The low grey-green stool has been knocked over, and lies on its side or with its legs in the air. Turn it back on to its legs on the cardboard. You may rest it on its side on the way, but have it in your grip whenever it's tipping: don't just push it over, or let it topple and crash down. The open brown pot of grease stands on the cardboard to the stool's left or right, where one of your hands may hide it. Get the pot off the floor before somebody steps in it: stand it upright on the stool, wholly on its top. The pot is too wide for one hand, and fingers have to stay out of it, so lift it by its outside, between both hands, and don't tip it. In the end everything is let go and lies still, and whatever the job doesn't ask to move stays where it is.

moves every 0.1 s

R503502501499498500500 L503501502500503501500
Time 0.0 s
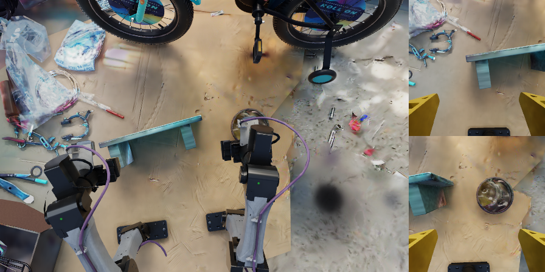C582 R533716277492588546600505508093 L425710259497586551599495515093

R505504502499497500500 L505502504499505501500
R511509504497492501500 L511504509498511503494
R515514506496489501500 L517507514497517505494
R520520508495484502500 L521508517497522506492
R520522508494479503500 L522507519497524507495
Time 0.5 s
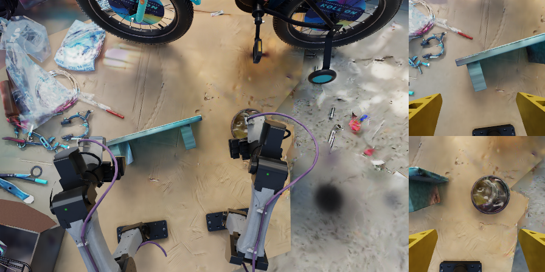C582 R541720278490590541599505514093 L430713262503588547600498499085

R522524508495476504500 L522506520498525508493
R521524508496474506500 L522504521499526508495
R520522507498473507500 L522501522501527508493
R519520507500473508500 L522498523502527508495
R519517508503473509500 L523498523503527508493
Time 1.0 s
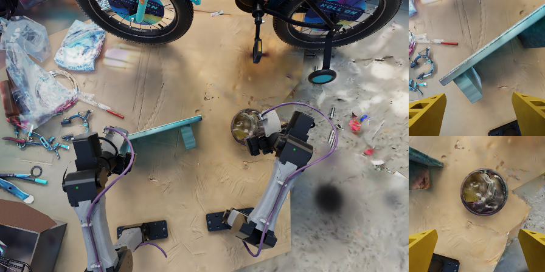C582 R554732282476592531592512537093 L439717270510592539594504467074

R520515509506474510500 L524499523503528507495
R518517507508475511500 L524500522503528507500
R515520507509476512500 L524500523502528506500
R509524505511477513500 L526500523502528505500
R506526506513479513500 L526501522502529505500
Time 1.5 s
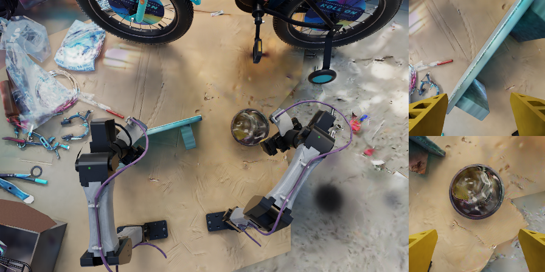C582 R565743284460587528579517559093 L447720278514593533578510438071

R503529505515481513500 L526506518502529504500
R502534505516483514500 L525509516502529503500
R499525504513487512500 L519505511502522501500
R499523505514490510500 L517507511502521500500
R498519506514491509500 L517507510502520500500
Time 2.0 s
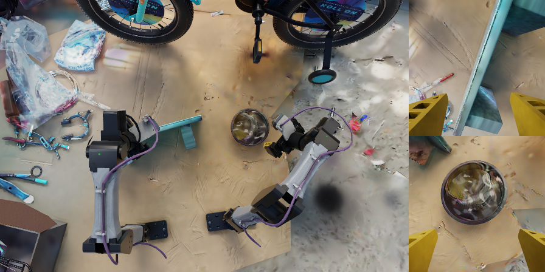C582 R569754284448579532566514574093 L452725283517594528558514420071

R498520505514492510500 L518509510502520499500
R498515504510495509500 L516507508501516498500
R498513502509496509500 L515509507501515498500
R497509502508497508500 L514510505500514498500
R497510501508497509500 L515511504499513498500
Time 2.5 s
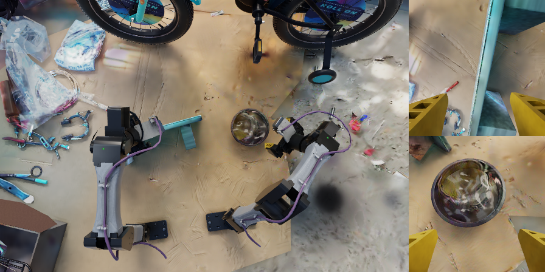C582 R571760285443574537561507579093 L455727286519594528544517412071

R496511500506498509500 L515512503498513498500
R495510500506498509500 L514512503498512498500
R494506499504499509500 L512510501498509497500
R495506499504499509500 L512509501498509497500
R495507499504499509500 L512510501498509497500
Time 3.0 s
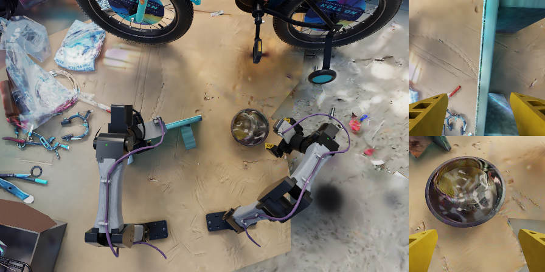C582 R571764286441571539558504581093 L456729287520595526536517408071

R495508498504499509500 L513510501498509497500
R494506498503500509500 L512509500498508497500
R494503498502500509500 L511507499498506497500
R493501498501501508500 L510506499497505496500
R493500497500501508500 L509506498497504496500
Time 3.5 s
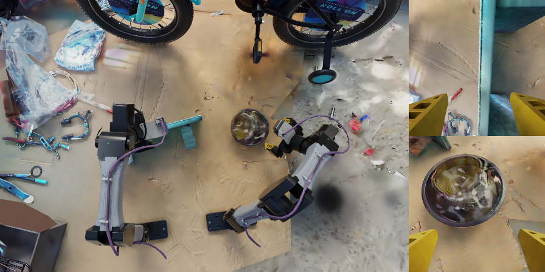C582 R572766286440569540557502582093 L457731288520595525532518407071

R493500497500501508500 L509506498497504496500
R493500497500501508500 L509505498498503496500
R494500496499501508500 L508504498498503497500
R494500496499500507500 L505504498498502498500
R495499496498500505500 L503502499
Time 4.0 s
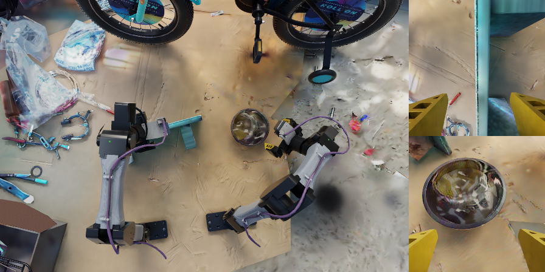C582 R571766286437565542558504581093 L459732288524594523530515406071

R495498497499500503500
R497498498
R499499499
hold
hold
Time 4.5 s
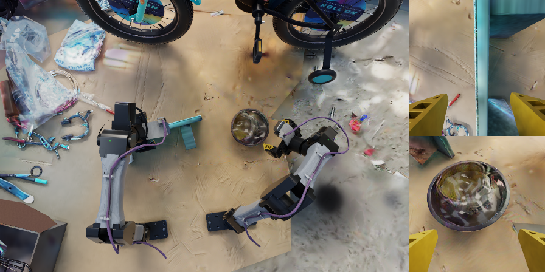C582 R570765285435564541558506581093 L459732288524594523529515406071

hold
hold
L499513501500499500492
L498526503500499500492
L498539505501499500486
L498537511504498500490
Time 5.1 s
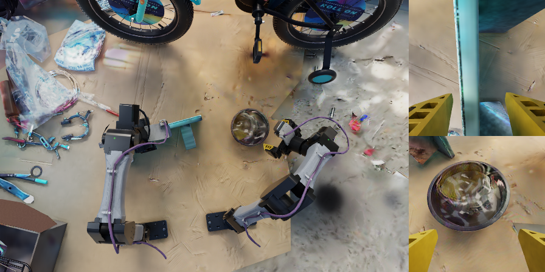C582 R570765285435564541558506581093 L459741286524596516529509405059

L498521515507498500495
L498510517509498500492
L497506517509498500492
L497505512506498500495
L497500509505498500500
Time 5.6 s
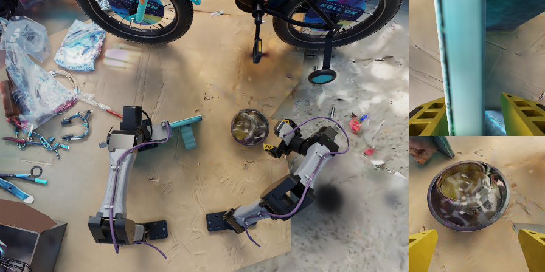C582 R570765285435564541558506581093 L459750288524595519529511405047

L497497508505498500460
L497497506504498500460
L497498503503499500473
L497499500501499500482
L497499500501498500482
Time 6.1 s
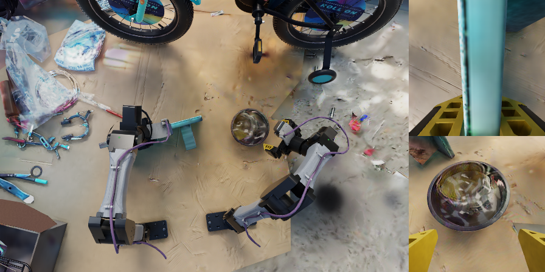C582 R570765285435564541558506581093 L459750290524595522529514406019

L498499499501499500482
hold
L498499499
L500491503503499499490
L501483507506499499490
L503463513511499497490
L505444520517499496490
L503424525521497496490
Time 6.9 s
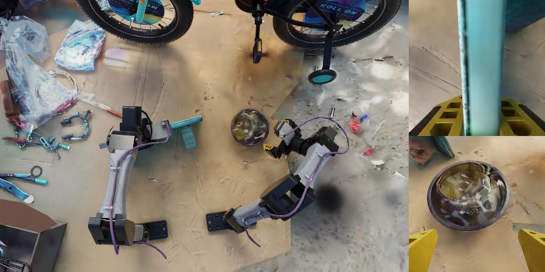C582 R570765285435564541558506581093 L459750290524594523529515406019

L503425525521497496490
L503427526522498496490
L504433528523498495490
L502417533527497495490
L502417533527497495490
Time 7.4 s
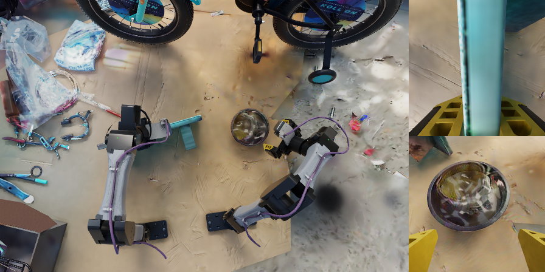C582 R570765285435564541558506581093 L459745289523595522531514406019

L502419533527497496490
L503428531526498496490
L495423538528493497490
L495424537527493497490
L496425537528494497490
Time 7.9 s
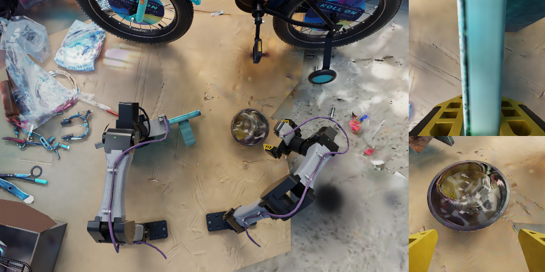C582 R570766285435564541558506581093 L458741291522594524534516407019

L498429534528496496490
L500433531526497496490
L501433531526498496490
L502433531526498496490
L495423540529493497490
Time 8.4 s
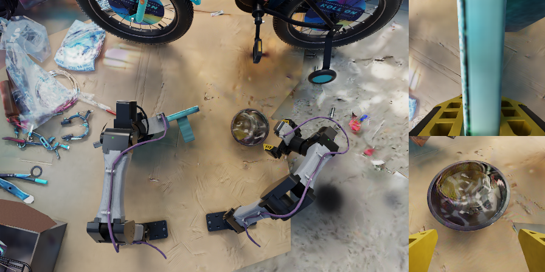C582 R570766285435564541558506581093 L457737293521593529537520409019

L495429537527493498490
L487434543527488499490
L480445547526483501490
L481454543523484502490
L476453552525481504490
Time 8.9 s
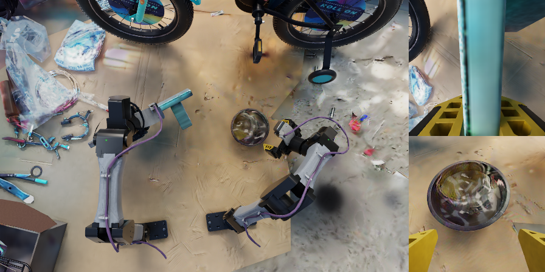C582 R570766285435564541558506581093 L453728299516590541549529418019

L473451562529479505490
L478451558529483505490
L483451551528488504490
L479446554530485505490
L483446549529488505490
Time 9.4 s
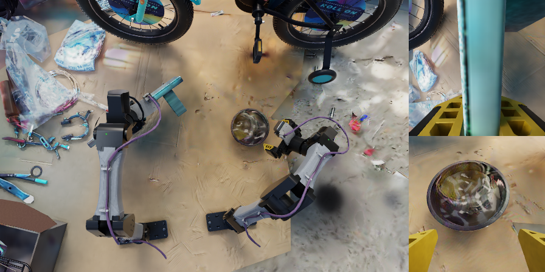C582 R570765285435564541558506581093 L449729305506589546560533428019

L486446547528490505490
L479443554531486507490
L481442551531488507490
L483442548530490506490
L486442544529493506490
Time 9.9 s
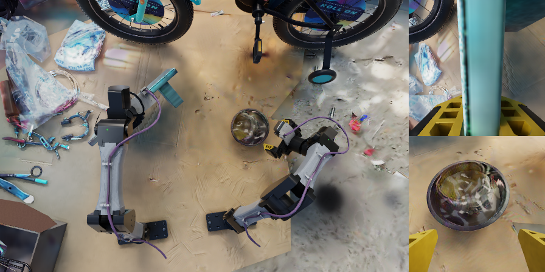C582 R570765285435564541558506581093 L446730309500587548565536434019

L479442551531488507490
L480442551531489507490
L481442549530489508490
L483440545530492508490
L485437541530493507490
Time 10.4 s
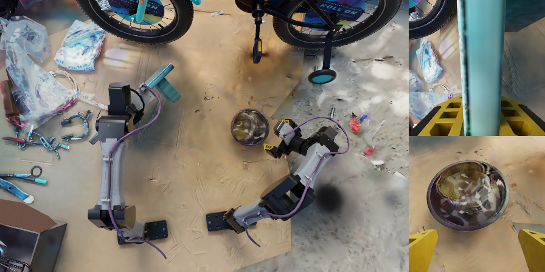C582 R570765285435564541558506581093 L445731312497587549568538437019

L487435539530494507490
L487435539530494507490
L488437538529495506490
L480444547530489507490
L479462549527487508490
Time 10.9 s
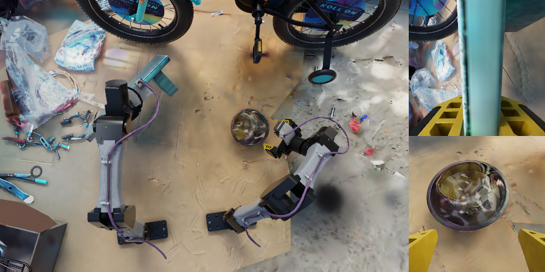C582 R570765285435564541558506581093 L443724315492582556568545443019

L478480548524485508490
L485505539519487509490
L493522529515490509490
L496518523513493508490
L503517512511495508490
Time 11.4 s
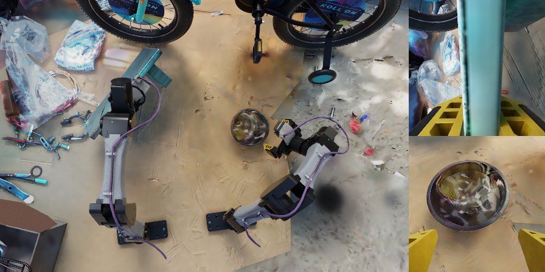C582 R570765285435564541558506581093 L438732321479577560571554455019

L509509508513497510490
L512508507515497511490
L514504501516498512490
L514496495517497514490
L511491491518496515490
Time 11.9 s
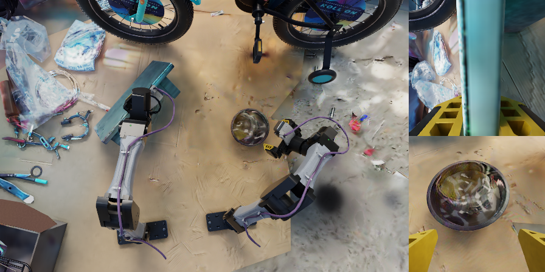C582 R570765285435564541558506581093 L445748317473578557564559451019

L514500485517497517490
L517507482516497519490
L512507486513497516490
L513512485513498517490
L515518482513499519490
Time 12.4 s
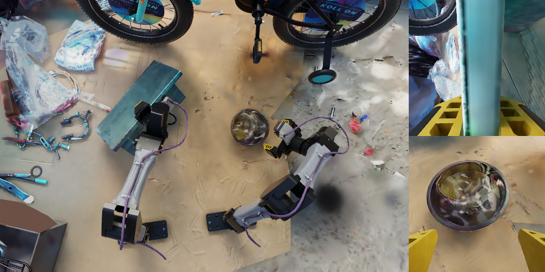C582 R570765285435564541558506581093 L452749311461564567553574460019

L519522480515499522490
L519524480515499523490
L518527481515499523490
L517529482515499522490
L511525487511498518490
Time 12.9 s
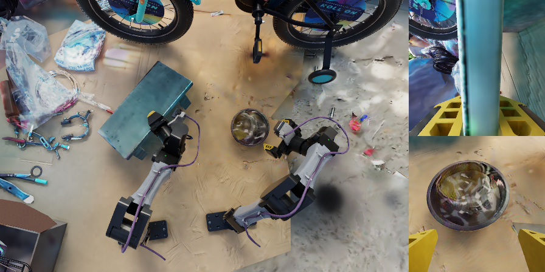C582 R570765285435564541558506581093 L462755304450537578532592477019

L508526488509498516490
L505526487508498515490
L503526485507497514490
L501526484506496513490
L498525484504497511490
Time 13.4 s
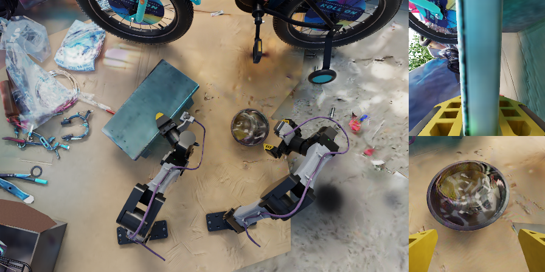C582 R570765285435564541558506581093 L467759304447523582521597486019

L497525483504497510490
L496524481503497510490
L494523482502497508490
L494523482501497508490
L495523481501498508490
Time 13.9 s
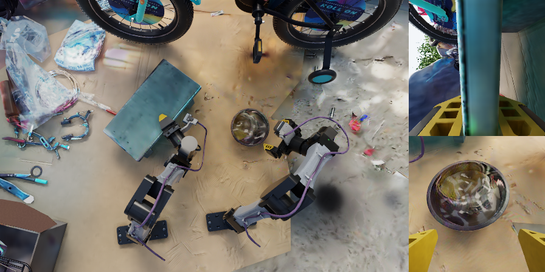C582 R570765285435564541558506581093 L469761303446514583514599492019

L494523481501498508490
L493521481500498506490
L491519482499498505490
L491518483498498504490
L491518483498498504490
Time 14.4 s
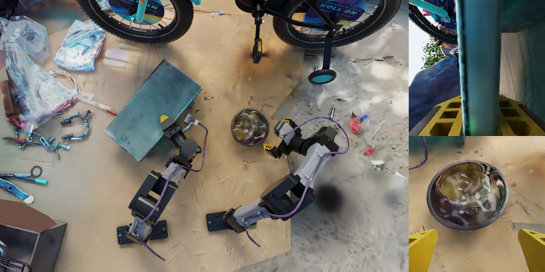C582 R570765285435564541558506581093 L470763303445510583511599495019

L491518483497498504490
L491517484497498503490
L491516486497498503490
L491515488497497503490
L493514491496497502490
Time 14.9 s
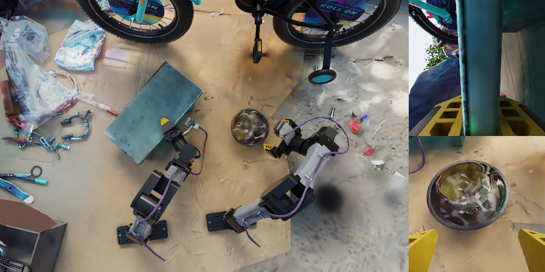C582 R570765285435564541558506581093 L470764300446508584509600497019

L492513493496497502490
L492512494496497502490
L492512495496497502490
L493511496496497502490
L493511496496497501490
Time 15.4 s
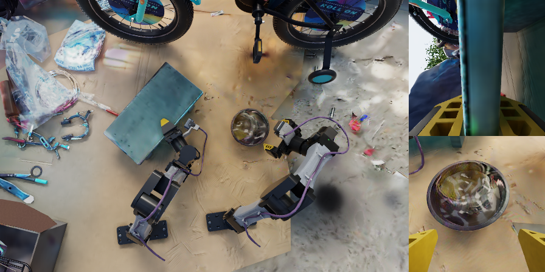C582 R570765285435564541558506581093 L470764299447507584509600497019

L493511496496497501490
L493511497496497501490
L493511497496497501490
L494511497496497501490
L493510497496497501490
L493511497496497501490
L493511497496497501490
L494510497496497501490
L494510497496497501490
L493511497496497501540
L493511497496497501540
L496510499495499502540
L509509506494507504518
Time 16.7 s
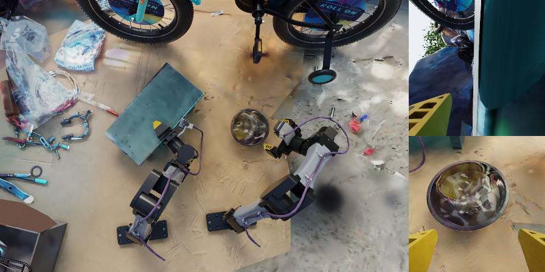C582 R570765285435564541558506581093 L465764297436507577512599501066

L517509508493511504512
L517509509493511504500
L516508509493511504500
L514506509495510503500
L513504508496509502500
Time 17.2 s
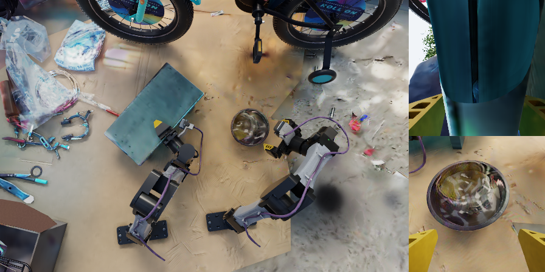C582 R570765285435564541558506581093 L465766297438509578509600496073

L521500502498512501500
L529497495499515501500
L537493486500518500508
L540486481502519499508
L532479485504516497500
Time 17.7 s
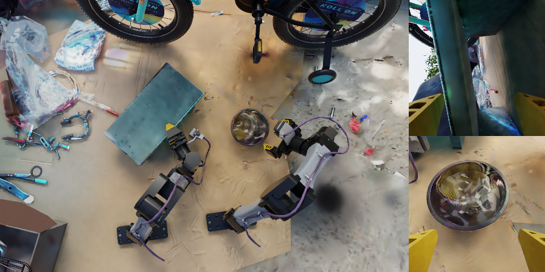C582 R570765285435564541558506581093 L476770292454513588502599486080

L529471488507514494500
L527470489508513493500
L520470493506511493500
L515468497504511493500
L511461502500513493505
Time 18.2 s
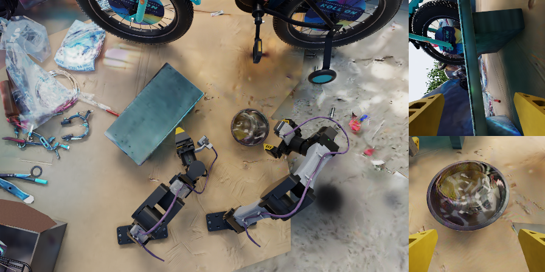C582 R570765285435564541558506581093 L484766288468514594502599486080

L511458502495516494505
L512458503491519494500
L511462503487520494500
L513468504483520494500
L517469505481521493500
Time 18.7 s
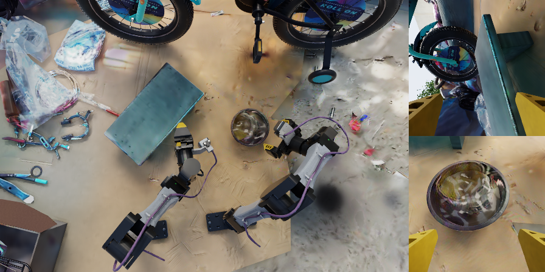C582 R570765285435564541558506581093 L488749289492527596502596473085

L523473505481520491505
L526479503479520490505
L531488503478518489505
L533492502477517488500
L534494503478515487500
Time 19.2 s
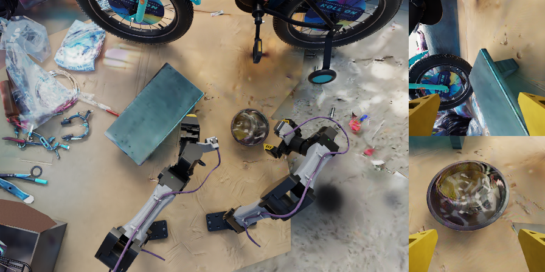C582 R570765285435564541558506581093 L498741293516550585501586449091

L535501504476514487500
L534509503475512488500
L532510502474511487500
L531509502475510486500
L530508503475509485500
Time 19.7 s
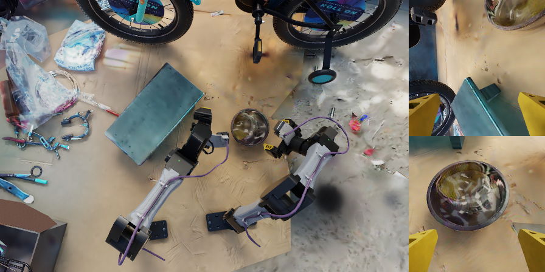C582 R570765285435564541558506581093 L509744296533568565500569428091

L530509502475508485500
L530509502474507485500
L529509501474506484500
L528509500473505484500
L523512499473504484500
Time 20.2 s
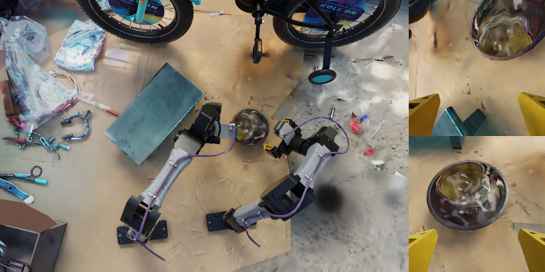C582 R570765285435564541558506581093 L521750300550579536501541409091

L520515498472504484500
L516517497473503485500
L513516497475502486500
L510510496479501487500
L509505497482501488500
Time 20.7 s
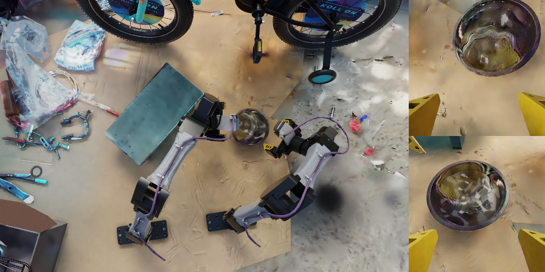C582 R570765285435564541558506581093 L526759301559579514501516401091

L508501499485500489500
L507500501487500490500
L506501500488500491500
L505501501489500492500
L504501501489499492500
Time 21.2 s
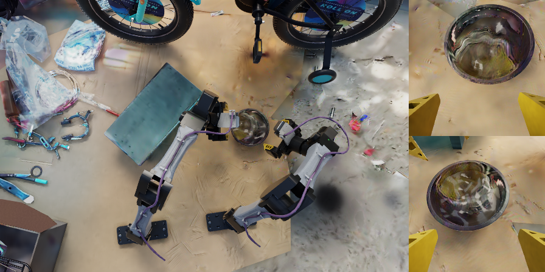C582 R570765285435564541558506581093 L528763300566575501501501400091

L504501502489499492500
L502499502491499493500
L501496502493499494500
L501494502495499495500
L501493503497499496500
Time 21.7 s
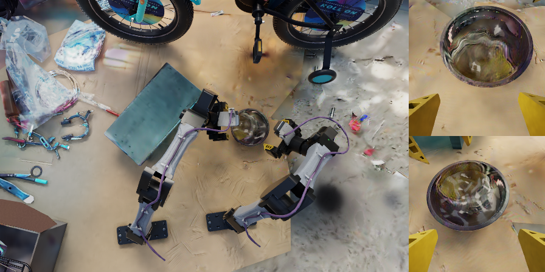C582 R570765285435564541558506581093 L529765300568573497501495400091

L500493503497499496500
L500494503497499496500
L500496503497499497500
L499498502
hold
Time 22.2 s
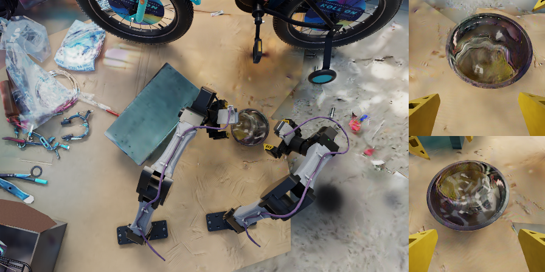C582 R570765285435564541558506581093 L529763302570571496502493400091

hold
hold
hold
hold
R500514499 L500515500
R500528498 L501530499
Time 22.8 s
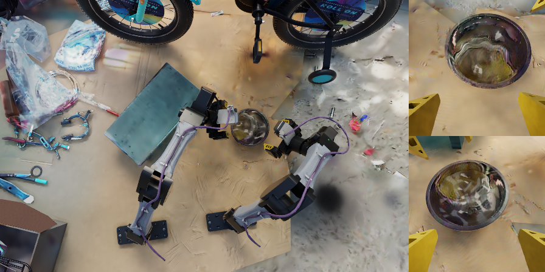C582 R570766286436565542558505581093 L529764301571571496502492400091

R500536497 L500540498
R499545495 L501549498
R500551496 L502550501
R499554496497499502500 L503543502504500499500
R495547497497499503500 L507532502504500498500
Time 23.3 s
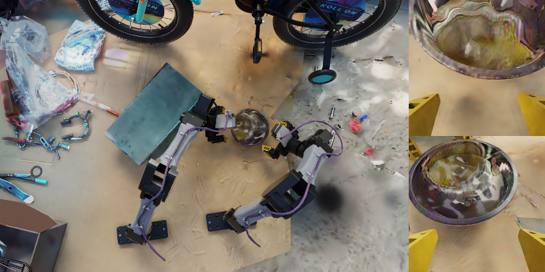C582 R571776285437565543558503581093 L528781300569572493502488401091

R491535498497499502500 L511523502505500498500
R483525500498499502500 L518512500505500498500
R476520502497499502500 L523507496504500499500
R472516504497500503500 L526504492503501500500
R471509507498500502500 L527504490
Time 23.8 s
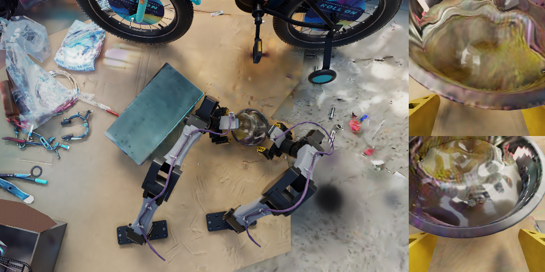C582 R566783285436565541558505581093 L533784298571570494502489401091

R478502506499500503500 L523500493503501500500
R483499504499500504500 L518494498504501498500
R486498502499500505500 L515489501505502497500
R483497502499500507500 L517485499505503496500
R482492503500500508500 L520474499506504494500
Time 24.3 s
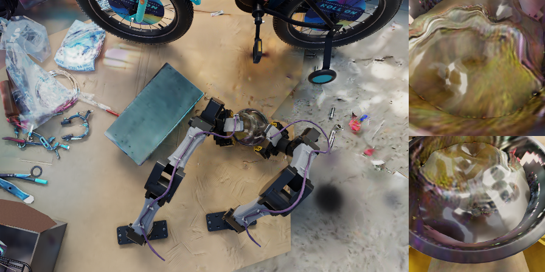C582 R564783286436566541557505582093 L537783297571570492501488401091

R480486504501500509500 L523465497507505492500
R479480505502500510500 L526456496508507490500
R477474505502500511500 L529446495509508487500
R477474505502500511500 L529445495510508487500
R478475504501499511500 L527447493509508488500
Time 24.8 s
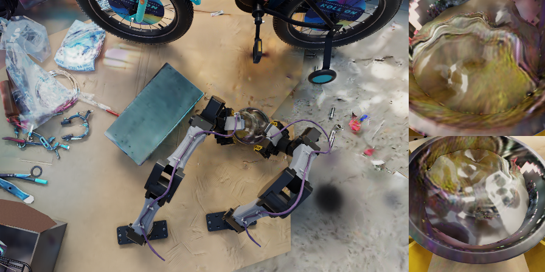C582 R563781286437565542558504581093 L537781298572570493502488401092

R477468505501499511500 L525439492509508488500
R476459505502499511500 L524430493509508488500
R476461506502499510500 L524432494510508488500
R473452507503499510500 L520421494511508487500
R473462506502498511500 L520427494511508487500
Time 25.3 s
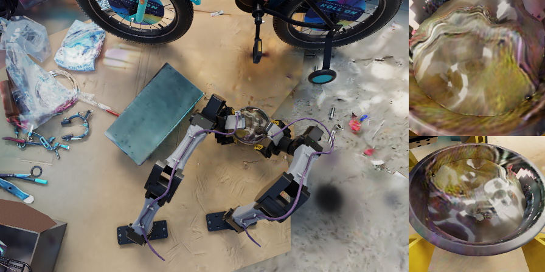C582 R563773286438566542558504581094 L537777298571570491502485401092

R474470506501498512500 L520430493512508487500
R476477506502499512500 L521432494513508487500
R474467506502499511500 L518419495513508487500
R474468507503499511500 L519419495513508486500
R476469507503499510500 L520421496514508486500
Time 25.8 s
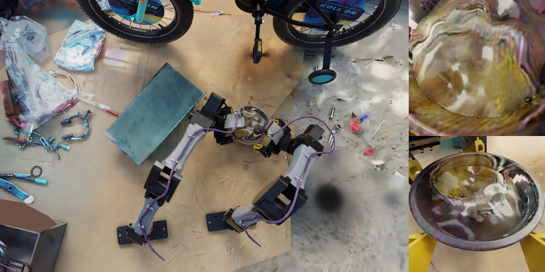C582 R561768287437566542558504581094 L536774297569571490503483402092

R477476507503498511500 L521427496515508485500
R477481506502498511500 L522431494515509485500
R478482506502498511500 L522432495515509485500
R478483506502498511500 L522432495515509485500
R472469507502497511500 L515420496515508486500
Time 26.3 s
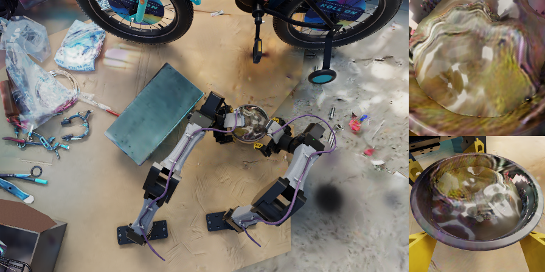C582 R561766287437565542558505581094 L535772298570571490503483401092

R474472506503498510500 L515424495514508486500
R469461506503497510500 L510417494512507487500
R471471504502497510500 L513429491510507487500
R463467505501494510500 L504429490507505488500
R455463506500492510500 L496428490506503489500
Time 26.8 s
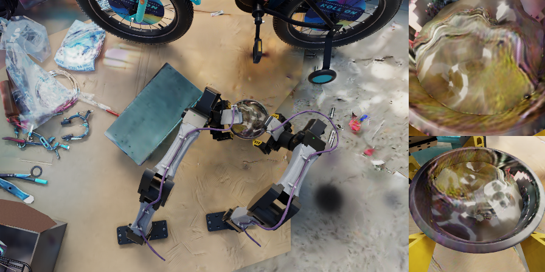C582 R557755289436564542557503582094 L531759300570571496505490401092

R446457508500490510500 L486424492505501490500
R441452509501489509500 L481422493506499490500
R439457508500489509500 L479427493506499489500
R439465507499489510500 L479435492506500490500
R448476504499490510500 L488446491505501490500
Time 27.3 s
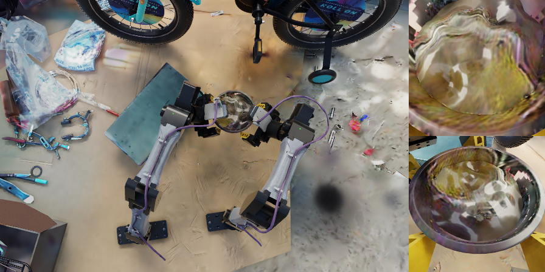C582 R542740294433564536549502587094 L515744302570571504515490402092

R447484504498490510500 L488454492505501490500
R445486504498489510500 L486458494506501489500
R448486504499490509500 L489461494506501489500
R443489506500488509500 L486465496507500489500
R442493507500488508500 L484470498507500488500
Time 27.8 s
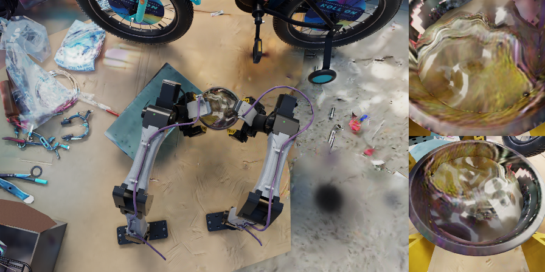C582 R530737297429564529542505591094 L501739303568572509523490403092

R446494507501488508500 L489475499507501488500
R444495509502487508500 L487477501507500488500
R442496510502487508500 L486479503507499489500
R445498509501487508500 L489481503507500489500
R442499511501486509500 L486482506507499489500
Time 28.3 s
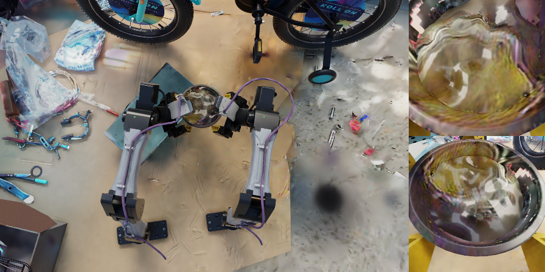C582 R516736300427565524534503594094 L487737303567573515532491406092

R439501512500485509500 L484484507507498489500
R443502510500486509500 L487485506507499489500
R440502510500486510500 L484484507507499489500
R438501510501485510500 L483483508508499489500
R442501509500486510500 L487483508508499489500
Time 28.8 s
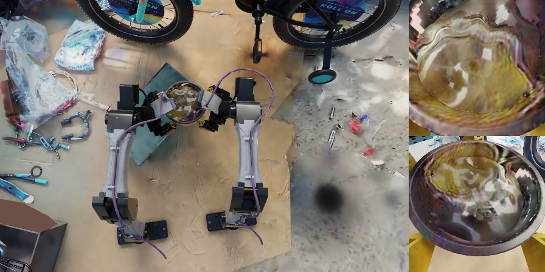C582 R502736304426565517525503597094 L473738305566572522541490409092

R438502508500485509500 L484484507508498490500
R436503507499484509500 L482485507508498490500
R440503505499485509500 L486484507508499490500
R438506504499486509500 L484488508508500490500
R438510502498487509500 L484492508507501491500
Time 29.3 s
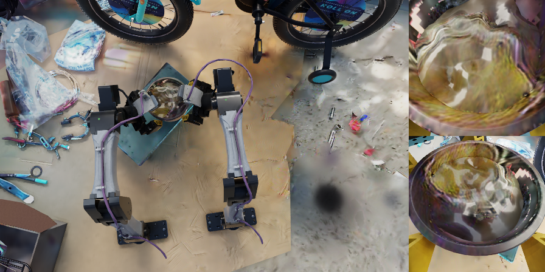C582 R488737309424564510515503599094 L459739307563572529549492413092

R445510500498488509500 L492492506507502490500
R447519501498489508500 L493501507506503491500
R451526501499490507500 L495510508505504490500
R458534501499492506500 L498521508504504491500
R464539501499492505500 L500529508502503491500
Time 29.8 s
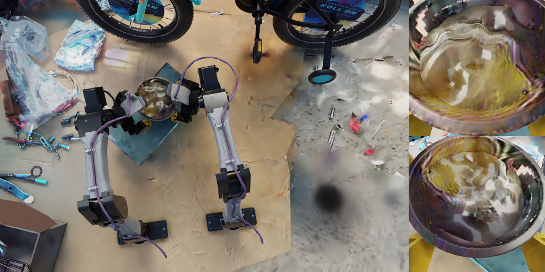C582 R479740310423564507512504599094 L450739307561572533551495414093

R472538501499493505500 L506528508502503491500
R478536503500494504500 L508526509501503492500
R481532503501495504500 L508524508501503493500
R482529503501495503500 L506524507500502493500
R483527502501495503500 L505525505499501494500
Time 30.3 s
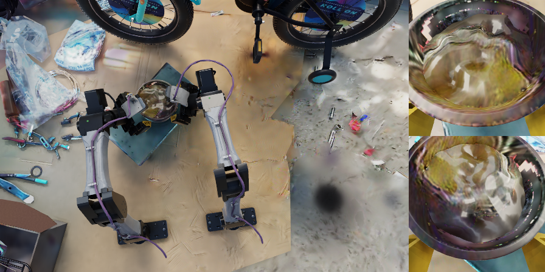C582 R478749310425565505513507599094 L449746308562571533550496414093

R483525502501495503500 L504525505498500494500
R484524502502495503500 L503525504497500495500
R485524503502495503500 L501525504497499495500
R486524504502495503500 L500526504496499496500
R487525503501495502500 L499528503496498496500
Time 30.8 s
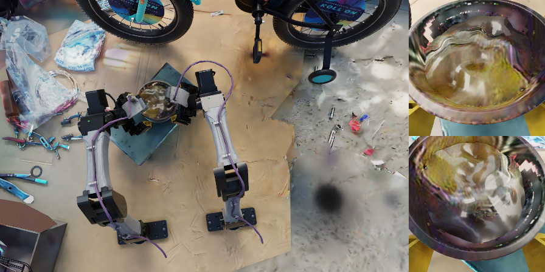C582 R478751311425566506514507599094 L449747308562571533550497413093

R487525503501495502500 L499528503495498496500
R487525503501495502500 L499528503495498496500
R487525503501495502500 L499526502495498496500
R487525503501495502500 L499526502495498496500
R487525503501495502500 L499526502495498496500
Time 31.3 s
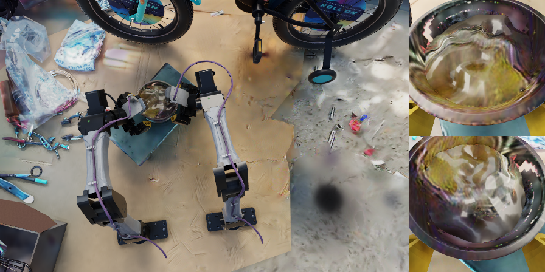C582 R478751311425566505513507599094 L449748308562571533550497414093

R488524502500496502500 L500525502495499496500
R490521502500497501500 L501522502495499497500
R495512501 L504514501497499497500
R497506500 L504509500497499498500
R497505500 L504509500497499498500
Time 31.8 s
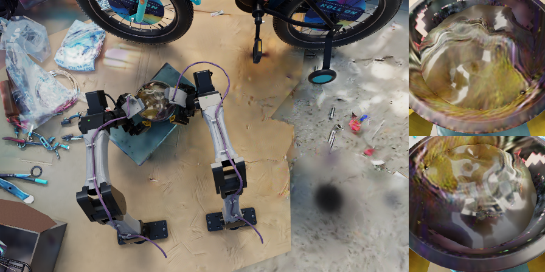C582 R476756311424565504511507599094 L448752309564570533551494414093

R497505500 L503509500497499499500
R497505500 L503509500497499499500
R497505500 L504509500497499499500
R497505500 L504509500497499499500
R497505500 L503509500497499499500
R497505500 L503509500497499499500
R497505500 L504509500497499499500
R497505500 L504509500497499499500
R502504499 L499508497497499499500
R508503499 L494507494497499499500
R519501498 L485506489497499499500
R530499497 L475504483497499500500
R538492493 L469497476496499500500
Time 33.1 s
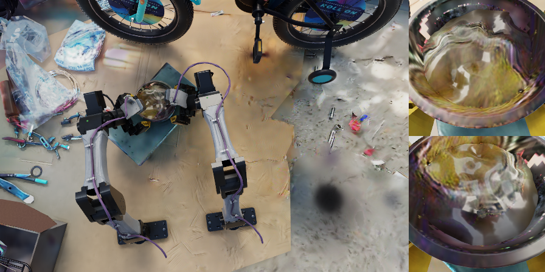C582 R477756311423564503507504600094 L447751309567566534549495413093

R544485490498502500500 L465493468495499502500
R544473483497503499500 L468484459493498504500
R543459481499505497500 L475472452491498505500
R538452481502505497500 L483467452491498505500
R533449483504505497500 L487469455491498505500
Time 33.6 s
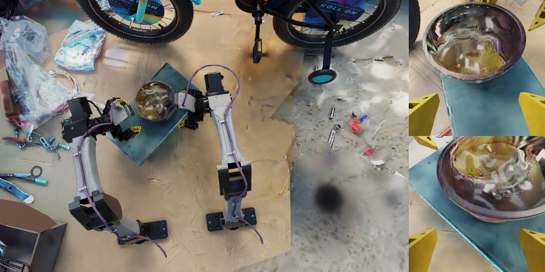C582 R483753305422562497504510599094 L440745303568564536549497413093

R529459490504505497500 L487481464491498505500
R528473496503506496500 L487493470490497505500
R527480501503506496500 L487500475489497506500
R526481504504507496500 L487501477489497506500
R526480504504507496500 L487501477490497506500
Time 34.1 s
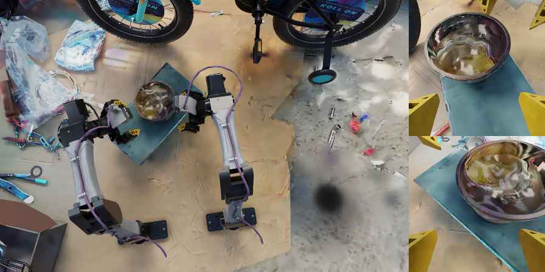C582 R485747301421562496503510599094 L440739299569563535548497412093

R526480505504507496500 L486501478490497506500
R522482504504506496500 L488503479490497506500
R514486503504504496500 L490503482491497506500
R505493502503502497500 L495504485492498505500
R502499502 L497505488493499504500
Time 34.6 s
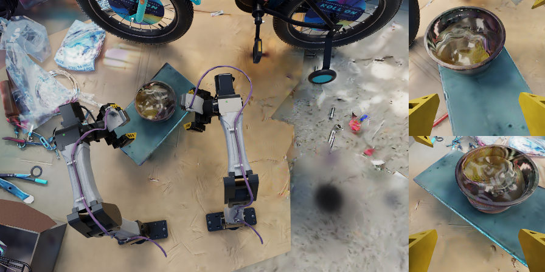C582 R490742302423563502508506599094 L437738296566567534550495413093

R501503502 L498506493495499502500
R500503502 L498505496496499501500
R499502502 L499503499
R499501501 L500502500
hold
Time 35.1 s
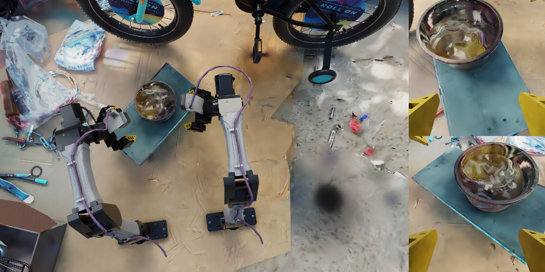C582 R491742302424564503509506599094 L437739294564570531550492414093

R499501501
hold
hold
hold
R499501501
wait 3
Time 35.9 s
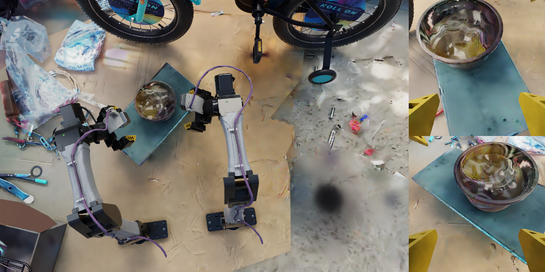C582 R491742302424564503509506599094 L437739294564570531550492414093

hold
hold
hold
hold
hold
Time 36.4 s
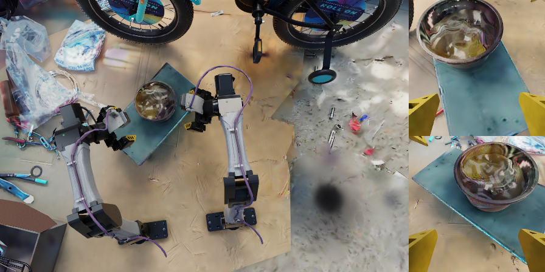C582 R491742302424564503509506599094 L437739294564570531551492414093

hold
hold
hold
hold
hold
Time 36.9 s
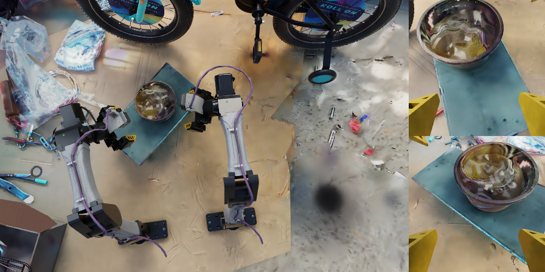C582 R491742302424564503509506599094 L437739294564570531551492414093

done
